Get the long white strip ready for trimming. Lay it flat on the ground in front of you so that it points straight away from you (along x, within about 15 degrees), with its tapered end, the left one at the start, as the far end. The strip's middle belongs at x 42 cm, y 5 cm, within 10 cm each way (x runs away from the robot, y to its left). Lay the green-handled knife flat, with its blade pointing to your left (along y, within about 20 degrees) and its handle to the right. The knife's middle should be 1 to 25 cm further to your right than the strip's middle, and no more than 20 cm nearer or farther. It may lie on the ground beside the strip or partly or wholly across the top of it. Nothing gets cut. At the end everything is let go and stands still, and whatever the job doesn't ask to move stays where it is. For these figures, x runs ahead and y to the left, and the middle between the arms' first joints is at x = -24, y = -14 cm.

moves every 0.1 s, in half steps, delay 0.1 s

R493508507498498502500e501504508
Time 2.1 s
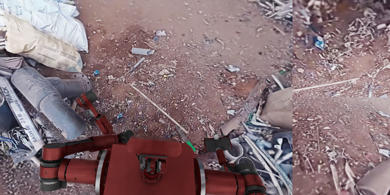C557 R618793369508536593596472503091e626775224 L407792405503595531429480568091e459756336

R472530522493494505500e503516531
R449554545489490506500e505532561
R425572565483484507500e506542592
R404580582478478509500e506544618
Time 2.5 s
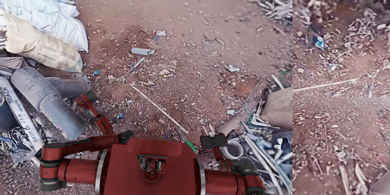C557 R610801376502541591596475510092e626779233 L407792405503595531429480568091e459756336

R393578591477474505500e507540637
R391574590478470501500e509530649
R399566588476470496500e511518651
R417554580477472490500e511504651
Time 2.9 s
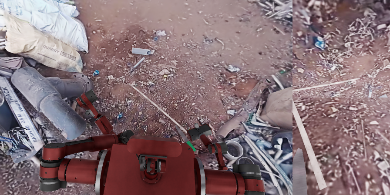C557 R588818395483556581593481532092e627786261 L407792405503595531429480568091e459756336

R436540571480474487500e511492637
R459530556482478487500e510486615
R475520541487484490500e509484586
R490512523493492493500e506488550
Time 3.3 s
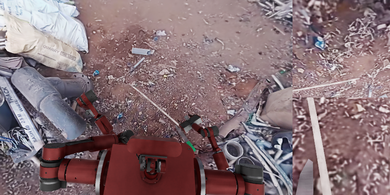C557 R576825409475568569584480550092e628786288 L407792405503595531429480568091e459756336

R499508506497496495500e503496519
R503506496
R503506494
R503506494
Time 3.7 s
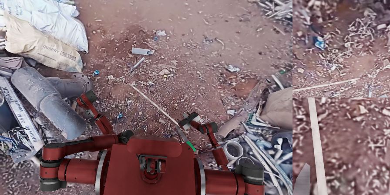C557 R574826412475570567582478553092e629784293 L407792405503595531429480568091e459756336

R503506492
R501504496
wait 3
R498506502498500500500e497500506
R493520509492500499500e489498521
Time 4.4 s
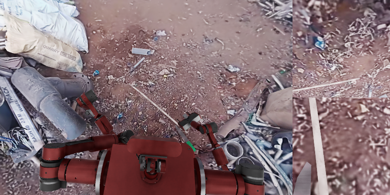C557 R574827411475570567582479553092e628784294 L407792405503595531429480568091e459756336

R483538518486498498500e478496539
R470552524482496497500e467492558
R464560525476494496500e461486571
R459564526472494496500e453480584
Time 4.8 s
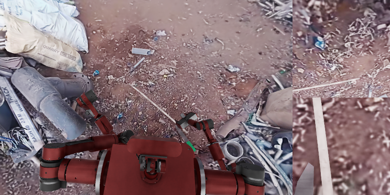C557 R571836415475578557580484557092e624783303 L407792405503595531429480568091e459756336

R456560525471492493500e445472591
R458554522471490491500e443464592
R463544518471492489500e441456592
R472534514472492487500e442450588
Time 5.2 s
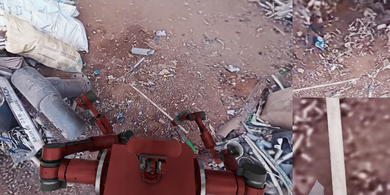C557 R562851419478591534576493565092e611775323 L407792405503595531429480568091e459756336

R480522511474492486500e443448580
R489510506478494486500e446448571
R495502505479496489500e455450558
R503498505483496489500e460456548
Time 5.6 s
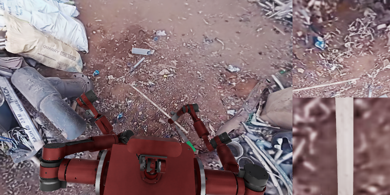C557 R559854420485597518573498569092e602766336 L407792405503595531429480568091e459756336

R503492505489498492500e470466534
R502494500493500495500e483482518
Re493492507
hold
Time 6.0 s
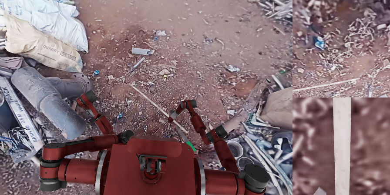C557 R560854421490599511572500569092e596760343 L407792405503595531429480568091e459756336

hold
hold
hold
R500504500502498500460
R500506500502498502460
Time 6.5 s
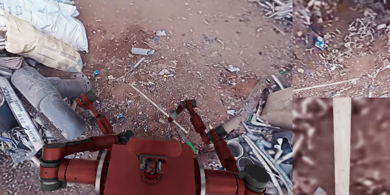C557 R560854421490599511571499570068e596760343 L407792405503595531429480568091e459756336

R500508500500500502483
R500506502
R500508500
R500506500
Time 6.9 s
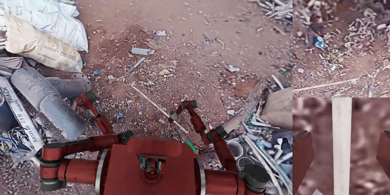C557 R561855420490599510571500570053e596760343 L407792405503595531429480568091e459756336

R500506500
R500506502
R498506502
R500506500
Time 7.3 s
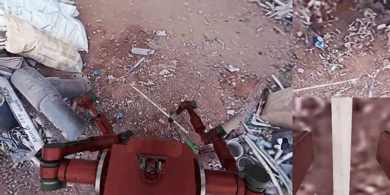C557 R560857421490599511571500570052e595759343 L407792405503595531429479568091e459756336

R500504500
R500504500
R500506500
R500508500
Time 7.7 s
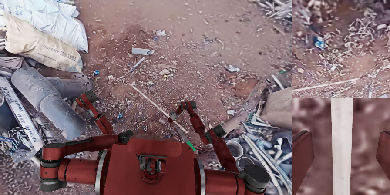C557 R560858421490599511571500570052e594759344 L407792405503595531429479568091e459756336

R500506500
R500504500
R500504500
hold
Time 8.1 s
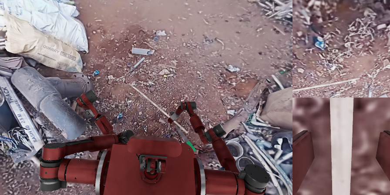C557 R560859421490599510571500570052e593759344 L407792405503595531429479568091e459756336

hold
hold
R500498498
R500496498
hold
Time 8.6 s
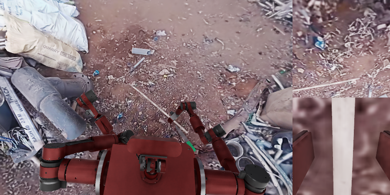C557 R560858421489599511571500570052e593759344 L407792405503595531429479568091e459756336

hold
hold
hold
R500500500500500500460
R500500500500500500460
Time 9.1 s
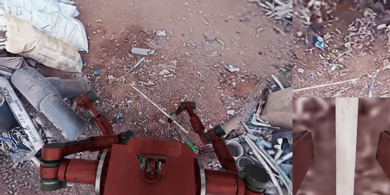C557 R559858420489599511571500570041e593759343 L407792405503595531429479568091e459756336

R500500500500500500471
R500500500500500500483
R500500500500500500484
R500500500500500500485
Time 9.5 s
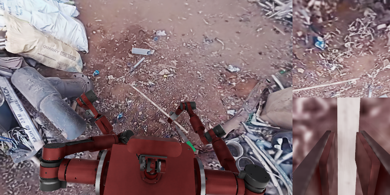C557 R559858420489599511571500570016e594759343 L407792405503595531429479568091e459756336

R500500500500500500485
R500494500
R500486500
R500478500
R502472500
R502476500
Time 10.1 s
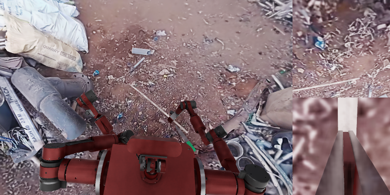C557 R559855420489599511571500570000e595760343 L407792405503595531429479568091e459756336

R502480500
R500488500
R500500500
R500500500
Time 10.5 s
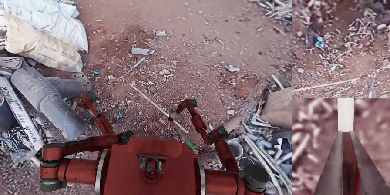C557 R559851420489599511571500570000e598761343 L407792405503595531429479568091e459756336

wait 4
R502502498500500500540
R503502496502500502540
R505502497502500502526
R505504495502500502506
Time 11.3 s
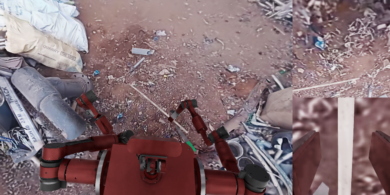C557 R560852420489599511571500570042e599761342 L407792405503595531429479568091e459756336

R505504495
R505506495
R505504497502500500500
R505502497504500503500
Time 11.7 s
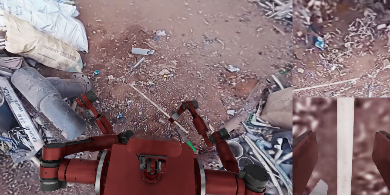C557 R561852419488599512571500571045e601763340 L407792405503595531429479568091e459756336

R505504495
R505504495
R505502497502500502500
R505502497
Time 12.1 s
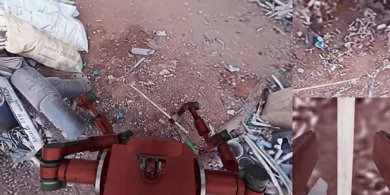C557 R562853418487598514571500571045e603765338 L407792405503595531429479568091e459756336

R505504495502500502500
R505504495e502514484
R503506496e498510488
R500508500
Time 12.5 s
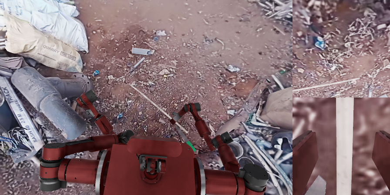C557 R563854417485598515571500570045e604767336 L407792405503595531429479568091e459756336

R500506500
R500506500
R500506500
R498508500
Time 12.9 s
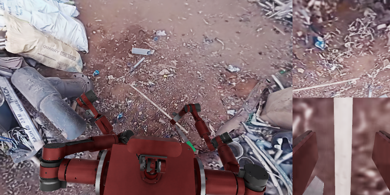C557 R563855417485598515571500570046e604767336 L407792405503595531429479568091e459756336

R500506500
R500506500
R500506500
R500506500
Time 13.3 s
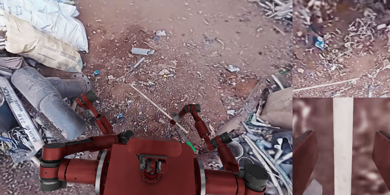C557 R563857417485598515571500570046e603767336 L407792405503595531429479568091e459756336

R500506500
R498506500
R500506500
R500504500
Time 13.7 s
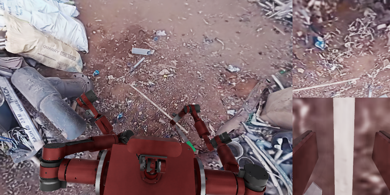C557 R563858417485598515571500570046e603767336 L407792405503595531429479568091e459756336

R500504500
hold
R500502500
R500502500
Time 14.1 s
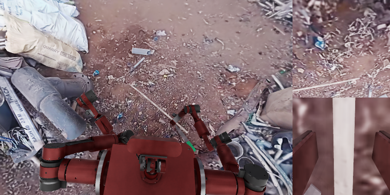C557 R563859417485598515571500570046e602767336 L407792405503595531429479568091e459756336

R500504500
R500500500
R500500500
hold
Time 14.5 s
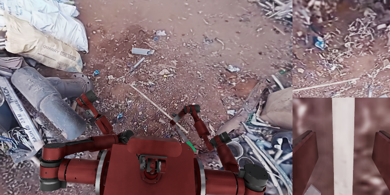C557 R563859417485598515571500570046e602767336 L407792405503595531429479568091e459756336

R500498500
hold
R500500498500500500460
R500500500500500500460
R500500500500500500477
R500500500500500500484
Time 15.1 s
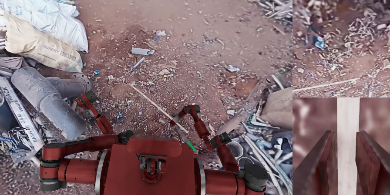C557 R563859417485598515571500570016e602767336 L407792405503595531429479568091e459756336

R500500500500500500484
R500500500500500500484
R500492500
R500486500
R500478500
R502474500
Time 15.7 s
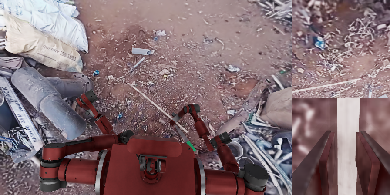C557 R562856417485598515571500570016e603767336 L407792405503595531429479568091e459756336

R502476500
R500480500
R500488500
R502496500
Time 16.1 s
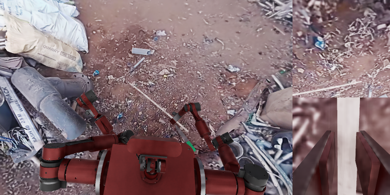C557 R562852417485598515571500571016e605767335 L407792405503595531429479568091e459756336

hold
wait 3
R493500493500498500490
R486500486500494500490
R485500481502492500490
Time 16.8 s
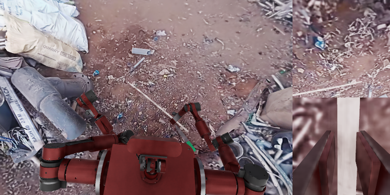C557 R562851416484598515570500571016e605768335 L407792405503595531429479568091e459756336

R485500481502492500490
R485502479500492500490
R483500481500492500490
R483500481500492500490
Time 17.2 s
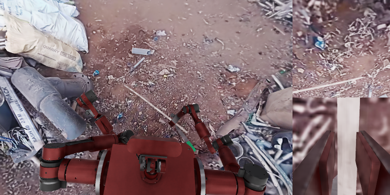C557 R558851412483597515566500575016e606770332 L407792405503595531429479568091e459756336

R483500481500490500490
R483500479500490500490
R481500479500490500490
R488502486
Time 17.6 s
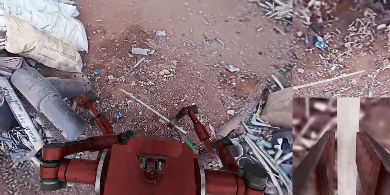C557 R554851408483598513560500580016e606771330 L407792405503595531429479568091e459756336

R488500486500494500490
R485500481500492500490
R488500486
R488500486500494500490
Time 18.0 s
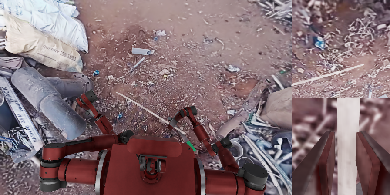C557 R553852405482598513557500582016e606772329 L407792405503595531429479568091e459756336

R483500481500492500490
R488500486500494500490
R488500486500494500490
R485500481500492500490
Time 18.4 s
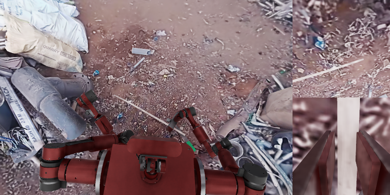C557 R550852402482598512554500584017e606773328 L407792405503595531429479568091e459756336

R488500486500492500490
R488500486500492500490
R483500481500492500490
R486500486
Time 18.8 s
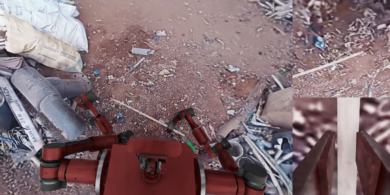C557 R548852399482598511549499587017e605774326 L407792405503595531429479568091e459756336

R488500486500494500490
R485500481500492500490
R488500486500494500490
R488500486500492500490
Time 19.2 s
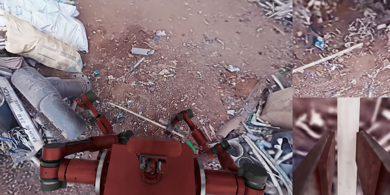C557 R545852395481598510545500589017e605775325 L407792405503595531429479568091e459756336

R483500481500490500490
R488500486
R488500486500494500490
R483500481500492500490
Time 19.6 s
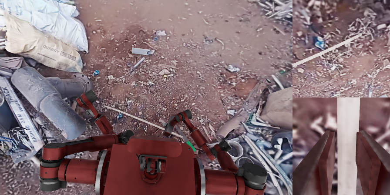C557 R542852392481598509540499592017e604776324 L407792405503595531429479568091e459756336

R488500484
R488500486500494500490
R485500481500490500490
R488502486500494500490
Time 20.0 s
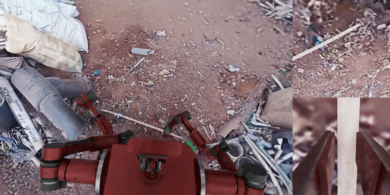C557 R539852389480598508536500593017e604777323 L407792405503595531429479568091e459756336

R488504486500494500490
R485508481500492500490
R488506488
R490510488500496500490
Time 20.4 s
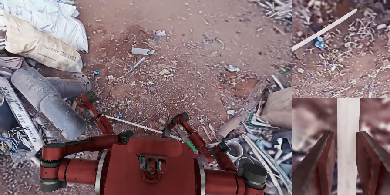C557 R537853385480598507531500595017e603777322 L407792405503595531429479568091e459756336

R488516486500494500490
R492512489
R493512495500496500490
R495518495
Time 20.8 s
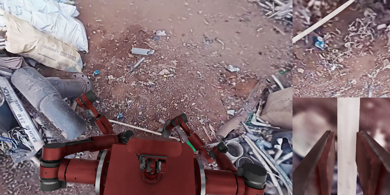C557 R534855383480598506528500596017e602778321 L407792405503595531429479568091e459756336

R497516495
R498512498
R498506500500498500522
R500502500500498500522
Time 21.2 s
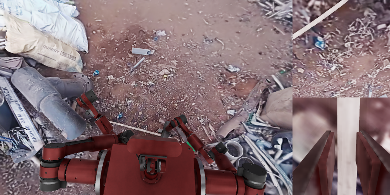C557 R534858382480598506527500596027e601778320 L407792405503595531429479568091e459756336

R500500500500500500511
hold
hold
hold
R500488500500500500522
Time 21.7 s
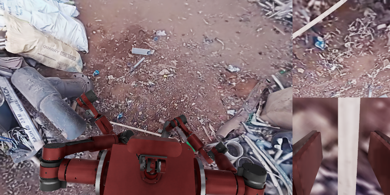C557 R534858382480598506527500596038e601778320 L407792405503595531429479568091e459756336

R500476502500500500522
R500456500500500500505
R502440500
R502446502
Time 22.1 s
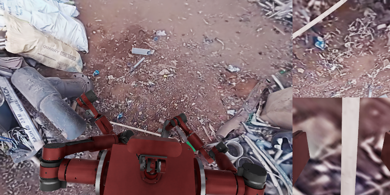C557 R533850382480598506526500596060e602778321 L407792405503595531429479568091e459756336

R500458502
R500478500
R500494500
hold
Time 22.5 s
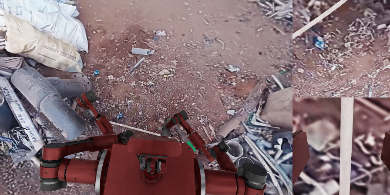C557 R533844382480598506526500597060e604777322 L407792405503595531429479568091e459756336

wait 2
R512504498500506500500e511504494
R547512495498520500500e537510482
R593524486496536497500e568514464
R631530476496548497500e595516446
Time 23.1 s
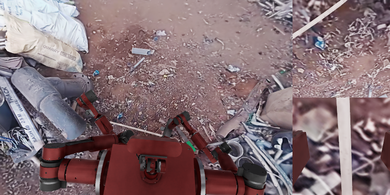C557 R540846381481598507537501593060e609778319 L407792405503595531429479568091e459756336

R652530461497554495500e612512430
R662526450495558493500e617504423
R656520445497554493500e611496422
R640512447499546494500e599490424
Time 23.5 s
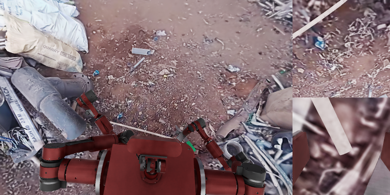C557 R571851373487599511571502570060e630780307 L407792405503595531429479568091e459756336

R609506452499536496500e576486439
R565502470498522498500e546490463
R526500488500508498500e518496487
R505500497
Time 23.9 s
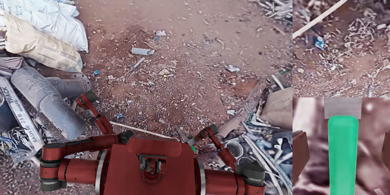C557 R590853365493599512585500552060e644778296 L407792405503595531429479568091e459756336

hold
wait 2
R500504500500500500506
R500508500500500500506
R500508500
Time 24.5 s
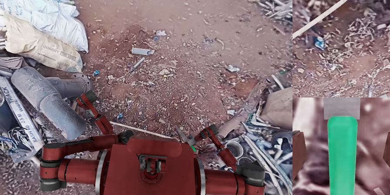C557 R590853366492599513586500552066e645778295 L407792405503595531429479568091e459756336

R502508500
R502506500
R500506500500500500490
R500506500500500500490
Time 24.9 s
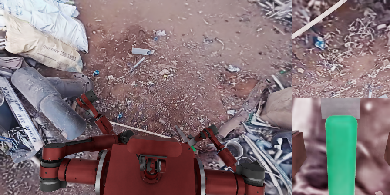C557 R590854366492599513586500552063e645778295 L407792405503595531429479568091e459756336

R500506500
R500506498
R500508498
R500508500
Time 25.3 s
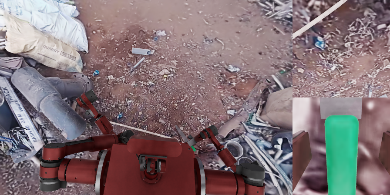C557 R590855366492599513586500551057e644778295 L407792405503595531429479568091e459756336

R500506500
R500506500
R500508500
R500506500
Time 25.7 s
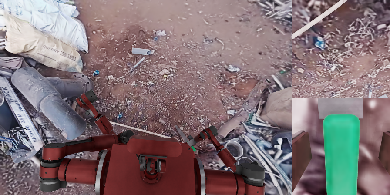C557 R590857366492599513586500551057e644779295 L407792405503595531429479568091e459756336

hold
hold
hold
hold
R500502500500500500460
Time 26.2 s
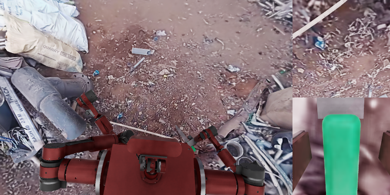C557 R590857366492599513586500552057e644779295 L407792405503595531429479568091e459756336

R500500500500500500460
R500500500500500500467
R500500500500500500473
R500500500500500500473
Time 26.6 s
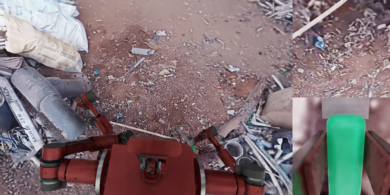C557 R590857366492599513586500552028e644779295 L407792405503595531429479568091e459756336

R500500500500500500473
R500486500
R500472500
R500452500
R502436500
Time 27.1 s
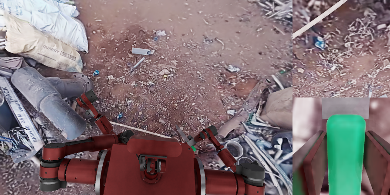C557 R590854365492599513585500552028e644778295 L407792405503595531429479568091e459756336

R502444502
R500456502
R500478500
R500494500
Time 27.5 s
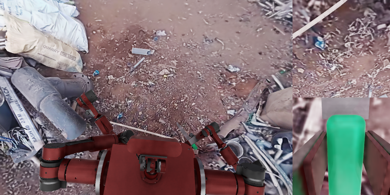C557 R590843365492599513585500552028e646777297 L407792405503595531429479568091e459755336

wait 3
L500504500e500500500
L502514500496500501500e502498500
L504528501489500504500e506494501
L504542499485502506500e508492501
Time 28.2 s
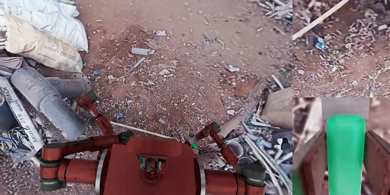C557 R590843365492599513585500552028e646777297 L407795405502596529430480569091e460755336

L509552497480502509500e510490500
L513562496478504511500e512488500
L519570495476508512500e514486500
L526576492476512512500e514484500
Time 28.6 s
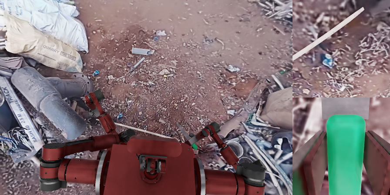C557 R590843365492599513585500552028e646777297 L410809404494599512434487574091e462753336

L536580491475516514500e516484499
L546582491475520514500e516482499
L556582491476526512500e518480499
L568580490480530511500e518480499
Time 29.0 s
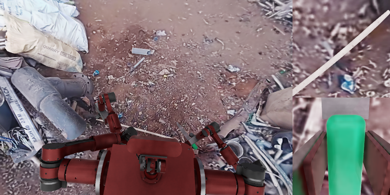C557 R590843365492599513585500552028e646777297 L419827402485599495447496585091e466749335

L582578493484534510500e521480497
L597574491487538508500e519478497
L611568491489540504500e519478497
L623564491492542501500e516480499
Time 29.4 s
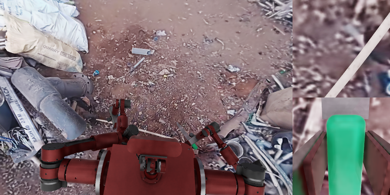C557 R590843365492599513585500552028e646777297 L436841400478597491468502595091e470745335

L631556490494542497500e516480499
L638546487499540494500e517482497
L640536483502540490500e517482495
L639528479502536488500e515484494
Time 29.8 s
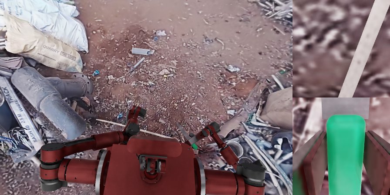C557 R590843365492599513585500552028e646777297 L464852398478597495498505600091e473741334

L631518480502532486500e510486498
L615510479502528488500e510488498
L594504482504522490500e509490497
L569502486503516492500e507492497
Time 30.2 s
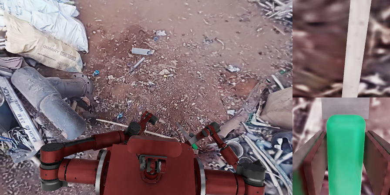C557 R590843365492599513585500552028e646777297 L490856393486599500521503598091e475739333

L542500492501508494500e504496499
L514500498e502498500
hold
hold
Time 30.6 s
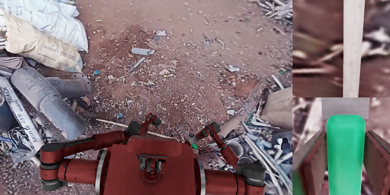C557 R590843365492599513585500552028e646777297 L498856391490600502527501596091e476738333

hold
hold
L502500500500500500468
L502502502500500500468
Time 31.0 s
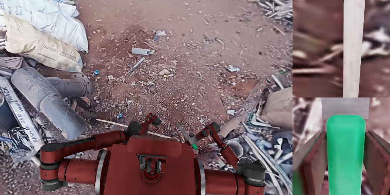C557 R590843365492599513585500552028e646777297 L498856391490600502527501596070e476738333

L501502504500500500490
L501502504
L501502504
L501502504
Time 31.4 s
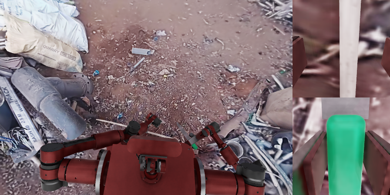C557 R590843365492599513585500552028e646777297 L499857392490600502527501596061e475738335

L501502504
L499502504
L500502502502500500485
L500504500502500500485
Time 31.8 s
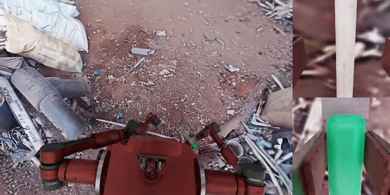C557 R590843365492599513585500552028e646777297 L499857393490599502527500596056e473739336

L502504500500500500495
L500504500
L498504502
hold
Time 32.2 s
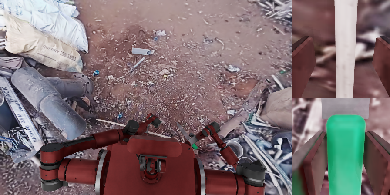C557 R590843365492599513585500552028e646777297 L499858393490599502527500596046e473739337

L500504500
hold
L500502500
L500502500
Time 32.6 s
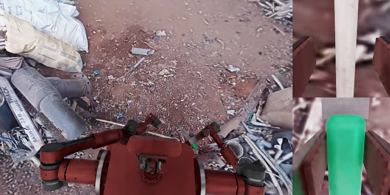C557 R590843365492599513585500552028e646777297 L499858393490599502527500596046e472740337

L500504500
hold
L500502500
L500502500
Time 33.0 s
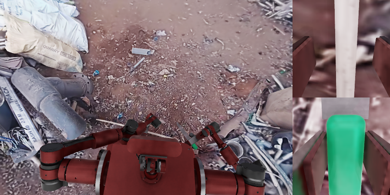C557 R590843365492599513585500552028e646777297 L499859393490599502527501596046e471740338

L500504500
L500504498
hold
hold
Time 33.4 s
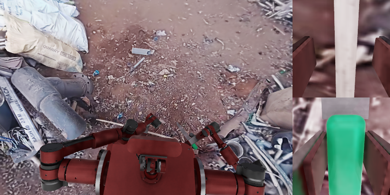C557 R590843365492599513585500552028e646777297 L499859393490599502527501596046e470740339

hold
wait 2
L500500500500500500460
L500500500500500500460
L500500500500500500478
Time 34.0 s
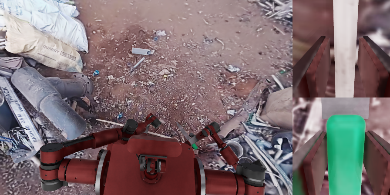C557 R590843365492599513585500552028e646777297 L499859393490599502527500596019e470740339

L500500500500500500484
L500500500500500500484
L500500500500500500484
L498494500
L500488500
L502482498
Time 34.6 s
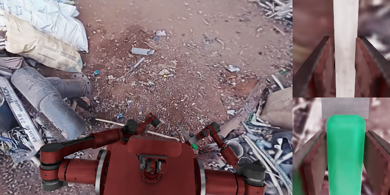C557 R590843365492599513585500552028e646777297 L498858394490599503526500596016e472740338

L502480498
L502480498
L502482500
L502490500
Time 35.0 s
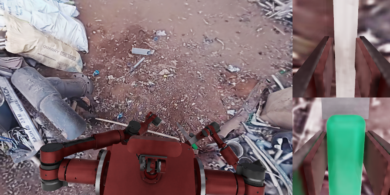C557 R590843365492599513585500552028e646777297 L499855394490599503527500596016e476737334

L500498500
hold
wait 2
R491500507500496500490 L493500505
R482500511500492500490 L488500510
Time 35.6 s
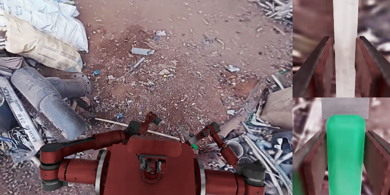C557 R590843365492599513585500552028e646777297 L498854394490599503527500596016e476737334

R477500515500490500490 L486498512500502500490
R475500514500490500490 L484496514
R475498514500490500490 L484494514500506500490
R475498514500490500490 L484492514500510500490
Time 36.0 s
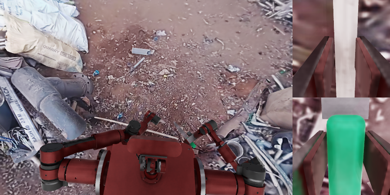C557 R585843369491599513581500559028e643777302 L495853396490599503530501595016e476736335

R475500516500490500490 L484492514500510500490
R475500514500490500490 L484492514500510500490
R475500514500490500490 L484492514500510500490
R475500514500490500490 L486492512500512500490
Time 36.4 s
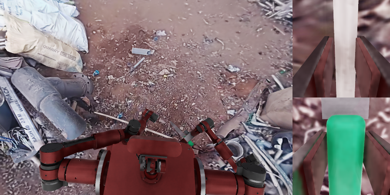C557 R581843371491599512577500564028e640777306 L491852399490599503537501593016e476736335

R475498516500490500490 L486492514500512500490
R475498516500490500490 L486492514500512500490
R475500514500490500490 L484492514500512500490
R475500514500488500490 L484492514500512500490
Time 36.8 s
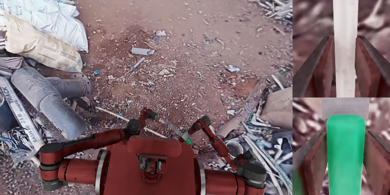C557 R575843375490599511572500570028e636776311 L488850401491599504547501589016e477735335

R482500509500492500490 L491494509500508500490
R482500509500494500490 L489496508500508500490
R478500513500492500490 L484496512500512500490
R484498512500492502490 L490496511500508500490
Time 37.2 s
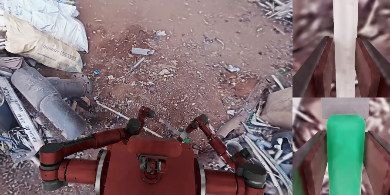C557 R571843377490599510568500573028e633776314 L486849403491599505553501585016e477734336

R484500512500492500490 L490496511500508500490
R478500513500492500490 L484496514500512500490
R480498509500494500490 L489498508500508500490
R482500509500492500490 L488498510500510500490
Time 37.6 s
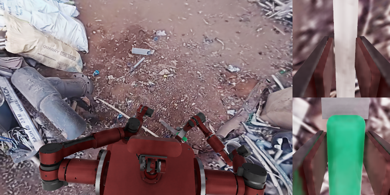C557 R568843379489599509564500577028e630775317 L483849406491599505559501581016e476734337

R480500513500490500490 L486498514500514500490e496490512
R484498512500494500490 L488498510500508500490e498490510
R482500511500492500490 L486498512500510498490
R478500513500490500490 L484500514500514500490
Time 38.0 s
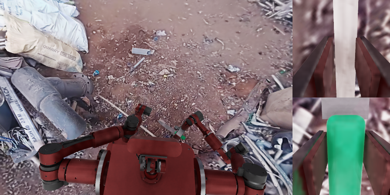C557 R564843381489599508559500581028e627774320 L481848408492600506565501576016e475733339

R482498509502494500490 L488498510500508500490
R482500509502494500490 L486500510500510500490
R480500513500490500490 L486500514500514500490
R484500512500492500490 L488500510500510500490
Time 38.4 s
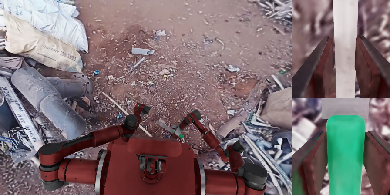C557 R560843383488599508554500584028e624774323 L478848410493600506572501569016e474733340

R482500511500494500490 L486500510500510500490
R478500513500492500490 L484500514500514500490
R482498509500492500490 L488500510502510500490
R482500509500492500490 L488500510502510500490
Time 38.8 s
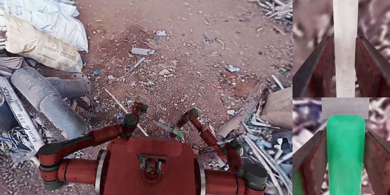C557 R556843386488599507550500587028e621773326 L475848413493600507578501563016e473733342

R480500513500492500490 L484500512500514500490
R482498509500494500490 L488498510500510500490
R482498511500492500490 L488500510500510500490
R477500515500490500490 L486500512500516500490
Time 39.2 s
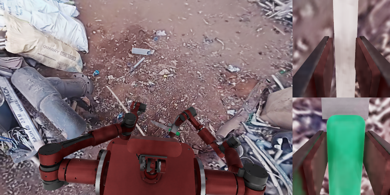C557 R553843388488599507545500589028e618771328 L472848415494599508583501555016e472733343

R482500509500494500490 L488500510500510500490
R484500510500494500490e477502503 L488500510500510500490
R480500513500490500490e473500506 L484500514500516500490
R482500509500492502490 L486500512500510500490
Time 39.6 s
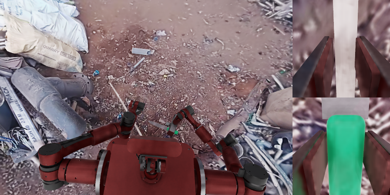C557 R548843390487599505538500592028e613770331 L469848417495599509589501545016e470733344

R482500509500494502490 L486500510500510500490
R478500513500492500490 L484500512500516498490
R482498511500492500490 L488498510500510498490
R482502509500492500490 L488498512500510500490
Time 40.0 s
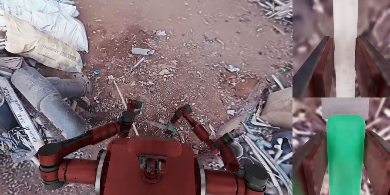C557 R544843393486599505533500594028e609769333 L466848420496600509593500537016e468733346

R478504513500492500490 L486500514500516500490
R484502510500494500490 L486500510500512500490
R482504509502492500490e474502500 L486500510500512500490
R480508513502490500490e467500501 L486500512500516500490
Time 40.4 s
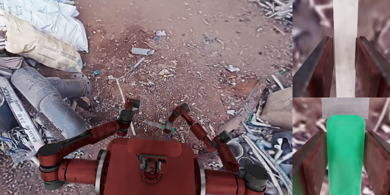C557 R541843395486599504529500596028e605768335 L464848422497600509596500529016e466733348

R483506507 L488500510500510500490
R485508508500494500490 L488500510500512500490
R480510511500492500490 L484500514500518500490
R484506510 L486500510500512500490
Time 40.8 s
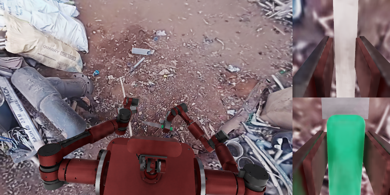C557 R537846397486599504523500597028e599767336 L461848424498600510599500516016e464734350

R484508510500494500490 L488504510500512500490
R480512511500492500490 L488508512500518500490
R483508507500494500490 L489506508500512500490
R485510508500494500490 L489510506500510500490
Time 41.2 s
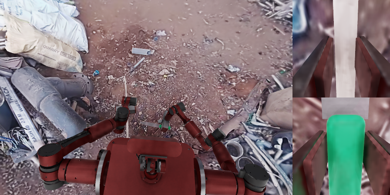C557 R534847399486599503519500598028e595766337 L458849426499600509600500507016e461734352

R482514511500492500490 L491516507500514500490
R485510508e470496499 L493512507500510500490
R487510508500494500490e468496499 L495514503500508500490
R485516508500492500490 L500520500500512500490
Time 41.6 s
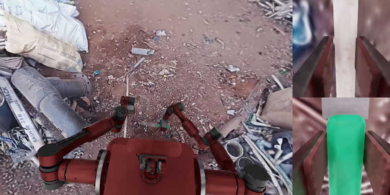C557 R532850401486599502515500599028e590764338 L457851428500600510600500499016e458736354

R485512506 L500516498500508500490
R485512508500496500490 L498516500500504500490
R484516510500492500490 L498520500500504500490
R487510506 L498514500
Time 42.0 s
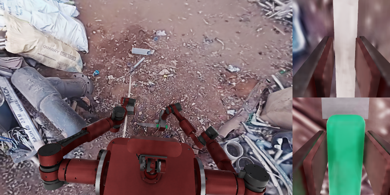C557 R529853402486599502510500599028e584762339 L458855428501599510600500493016e455738355

R491512505 L498512500
R495520503 L500514500
R496516501 L498514500
R498512500 L498510500
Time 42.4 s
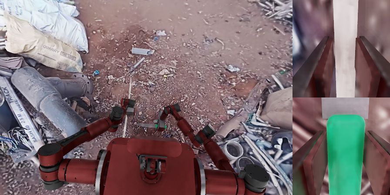C557 R527857403486599501509500600028e579760340 L458858428501599510600500492016e452739356

R500506500500498500527 L498506500500502500522
R500502500500498500527 L500502500500502500522
R500500500500500500517 L500500502500500500511
hold
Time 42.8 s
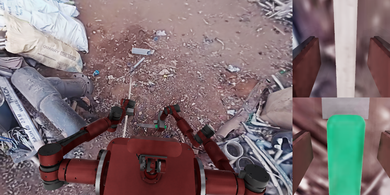C557 R527857403486599501508500600054e578760340 L457859428501600510600500492038e450740357

hold
hold
R500486500500500500506 L500486500500500500522
R500472500500500500506 L500472500500500500522
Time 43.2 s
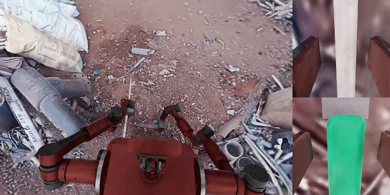C557 R527857403486599501508500600056e579760340 L457859428501600510600500492046e451739356

R502448500 L504448499500500500505
R502428500 L504426501
R502426502e522502501 L506422501
R502430502e514500502 L504426501
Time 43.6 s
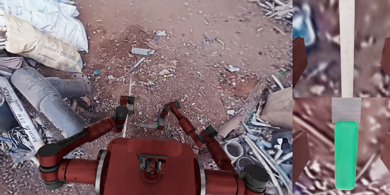C557 R526845403485599501508500600060e584760341 L457847427500600510600501491060e460733353

R502448500 L504446501
R502466500 L504464501
R502484500 L502482500
R500496500 L502496500
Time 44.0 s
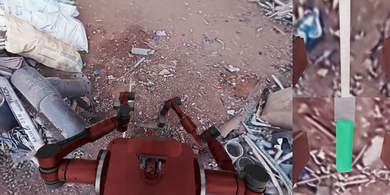C557 R526835403485599501507500600060e586760341 L457837427501600510600500491060e467727352

hold
hold
hold
hold
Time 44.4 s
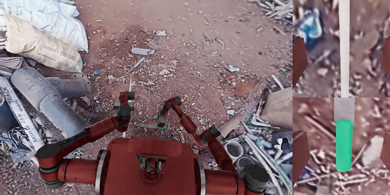C557 R526835403485599501508500600060e586760341 L457837427501599510600500491060e467727351

hold
hold
hold
hold
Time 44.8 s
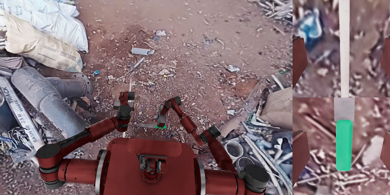C557 R526835403485599501508500600060e586760341 L457837427501599510600500491060e467727351

hold
hold
hold
hold
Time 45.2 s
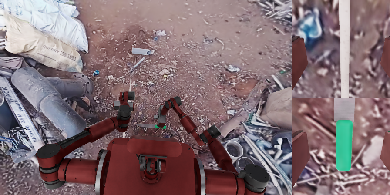C557 R526835403485599501508500600060e586760341 L457837427501599510600500491060e467727351

done
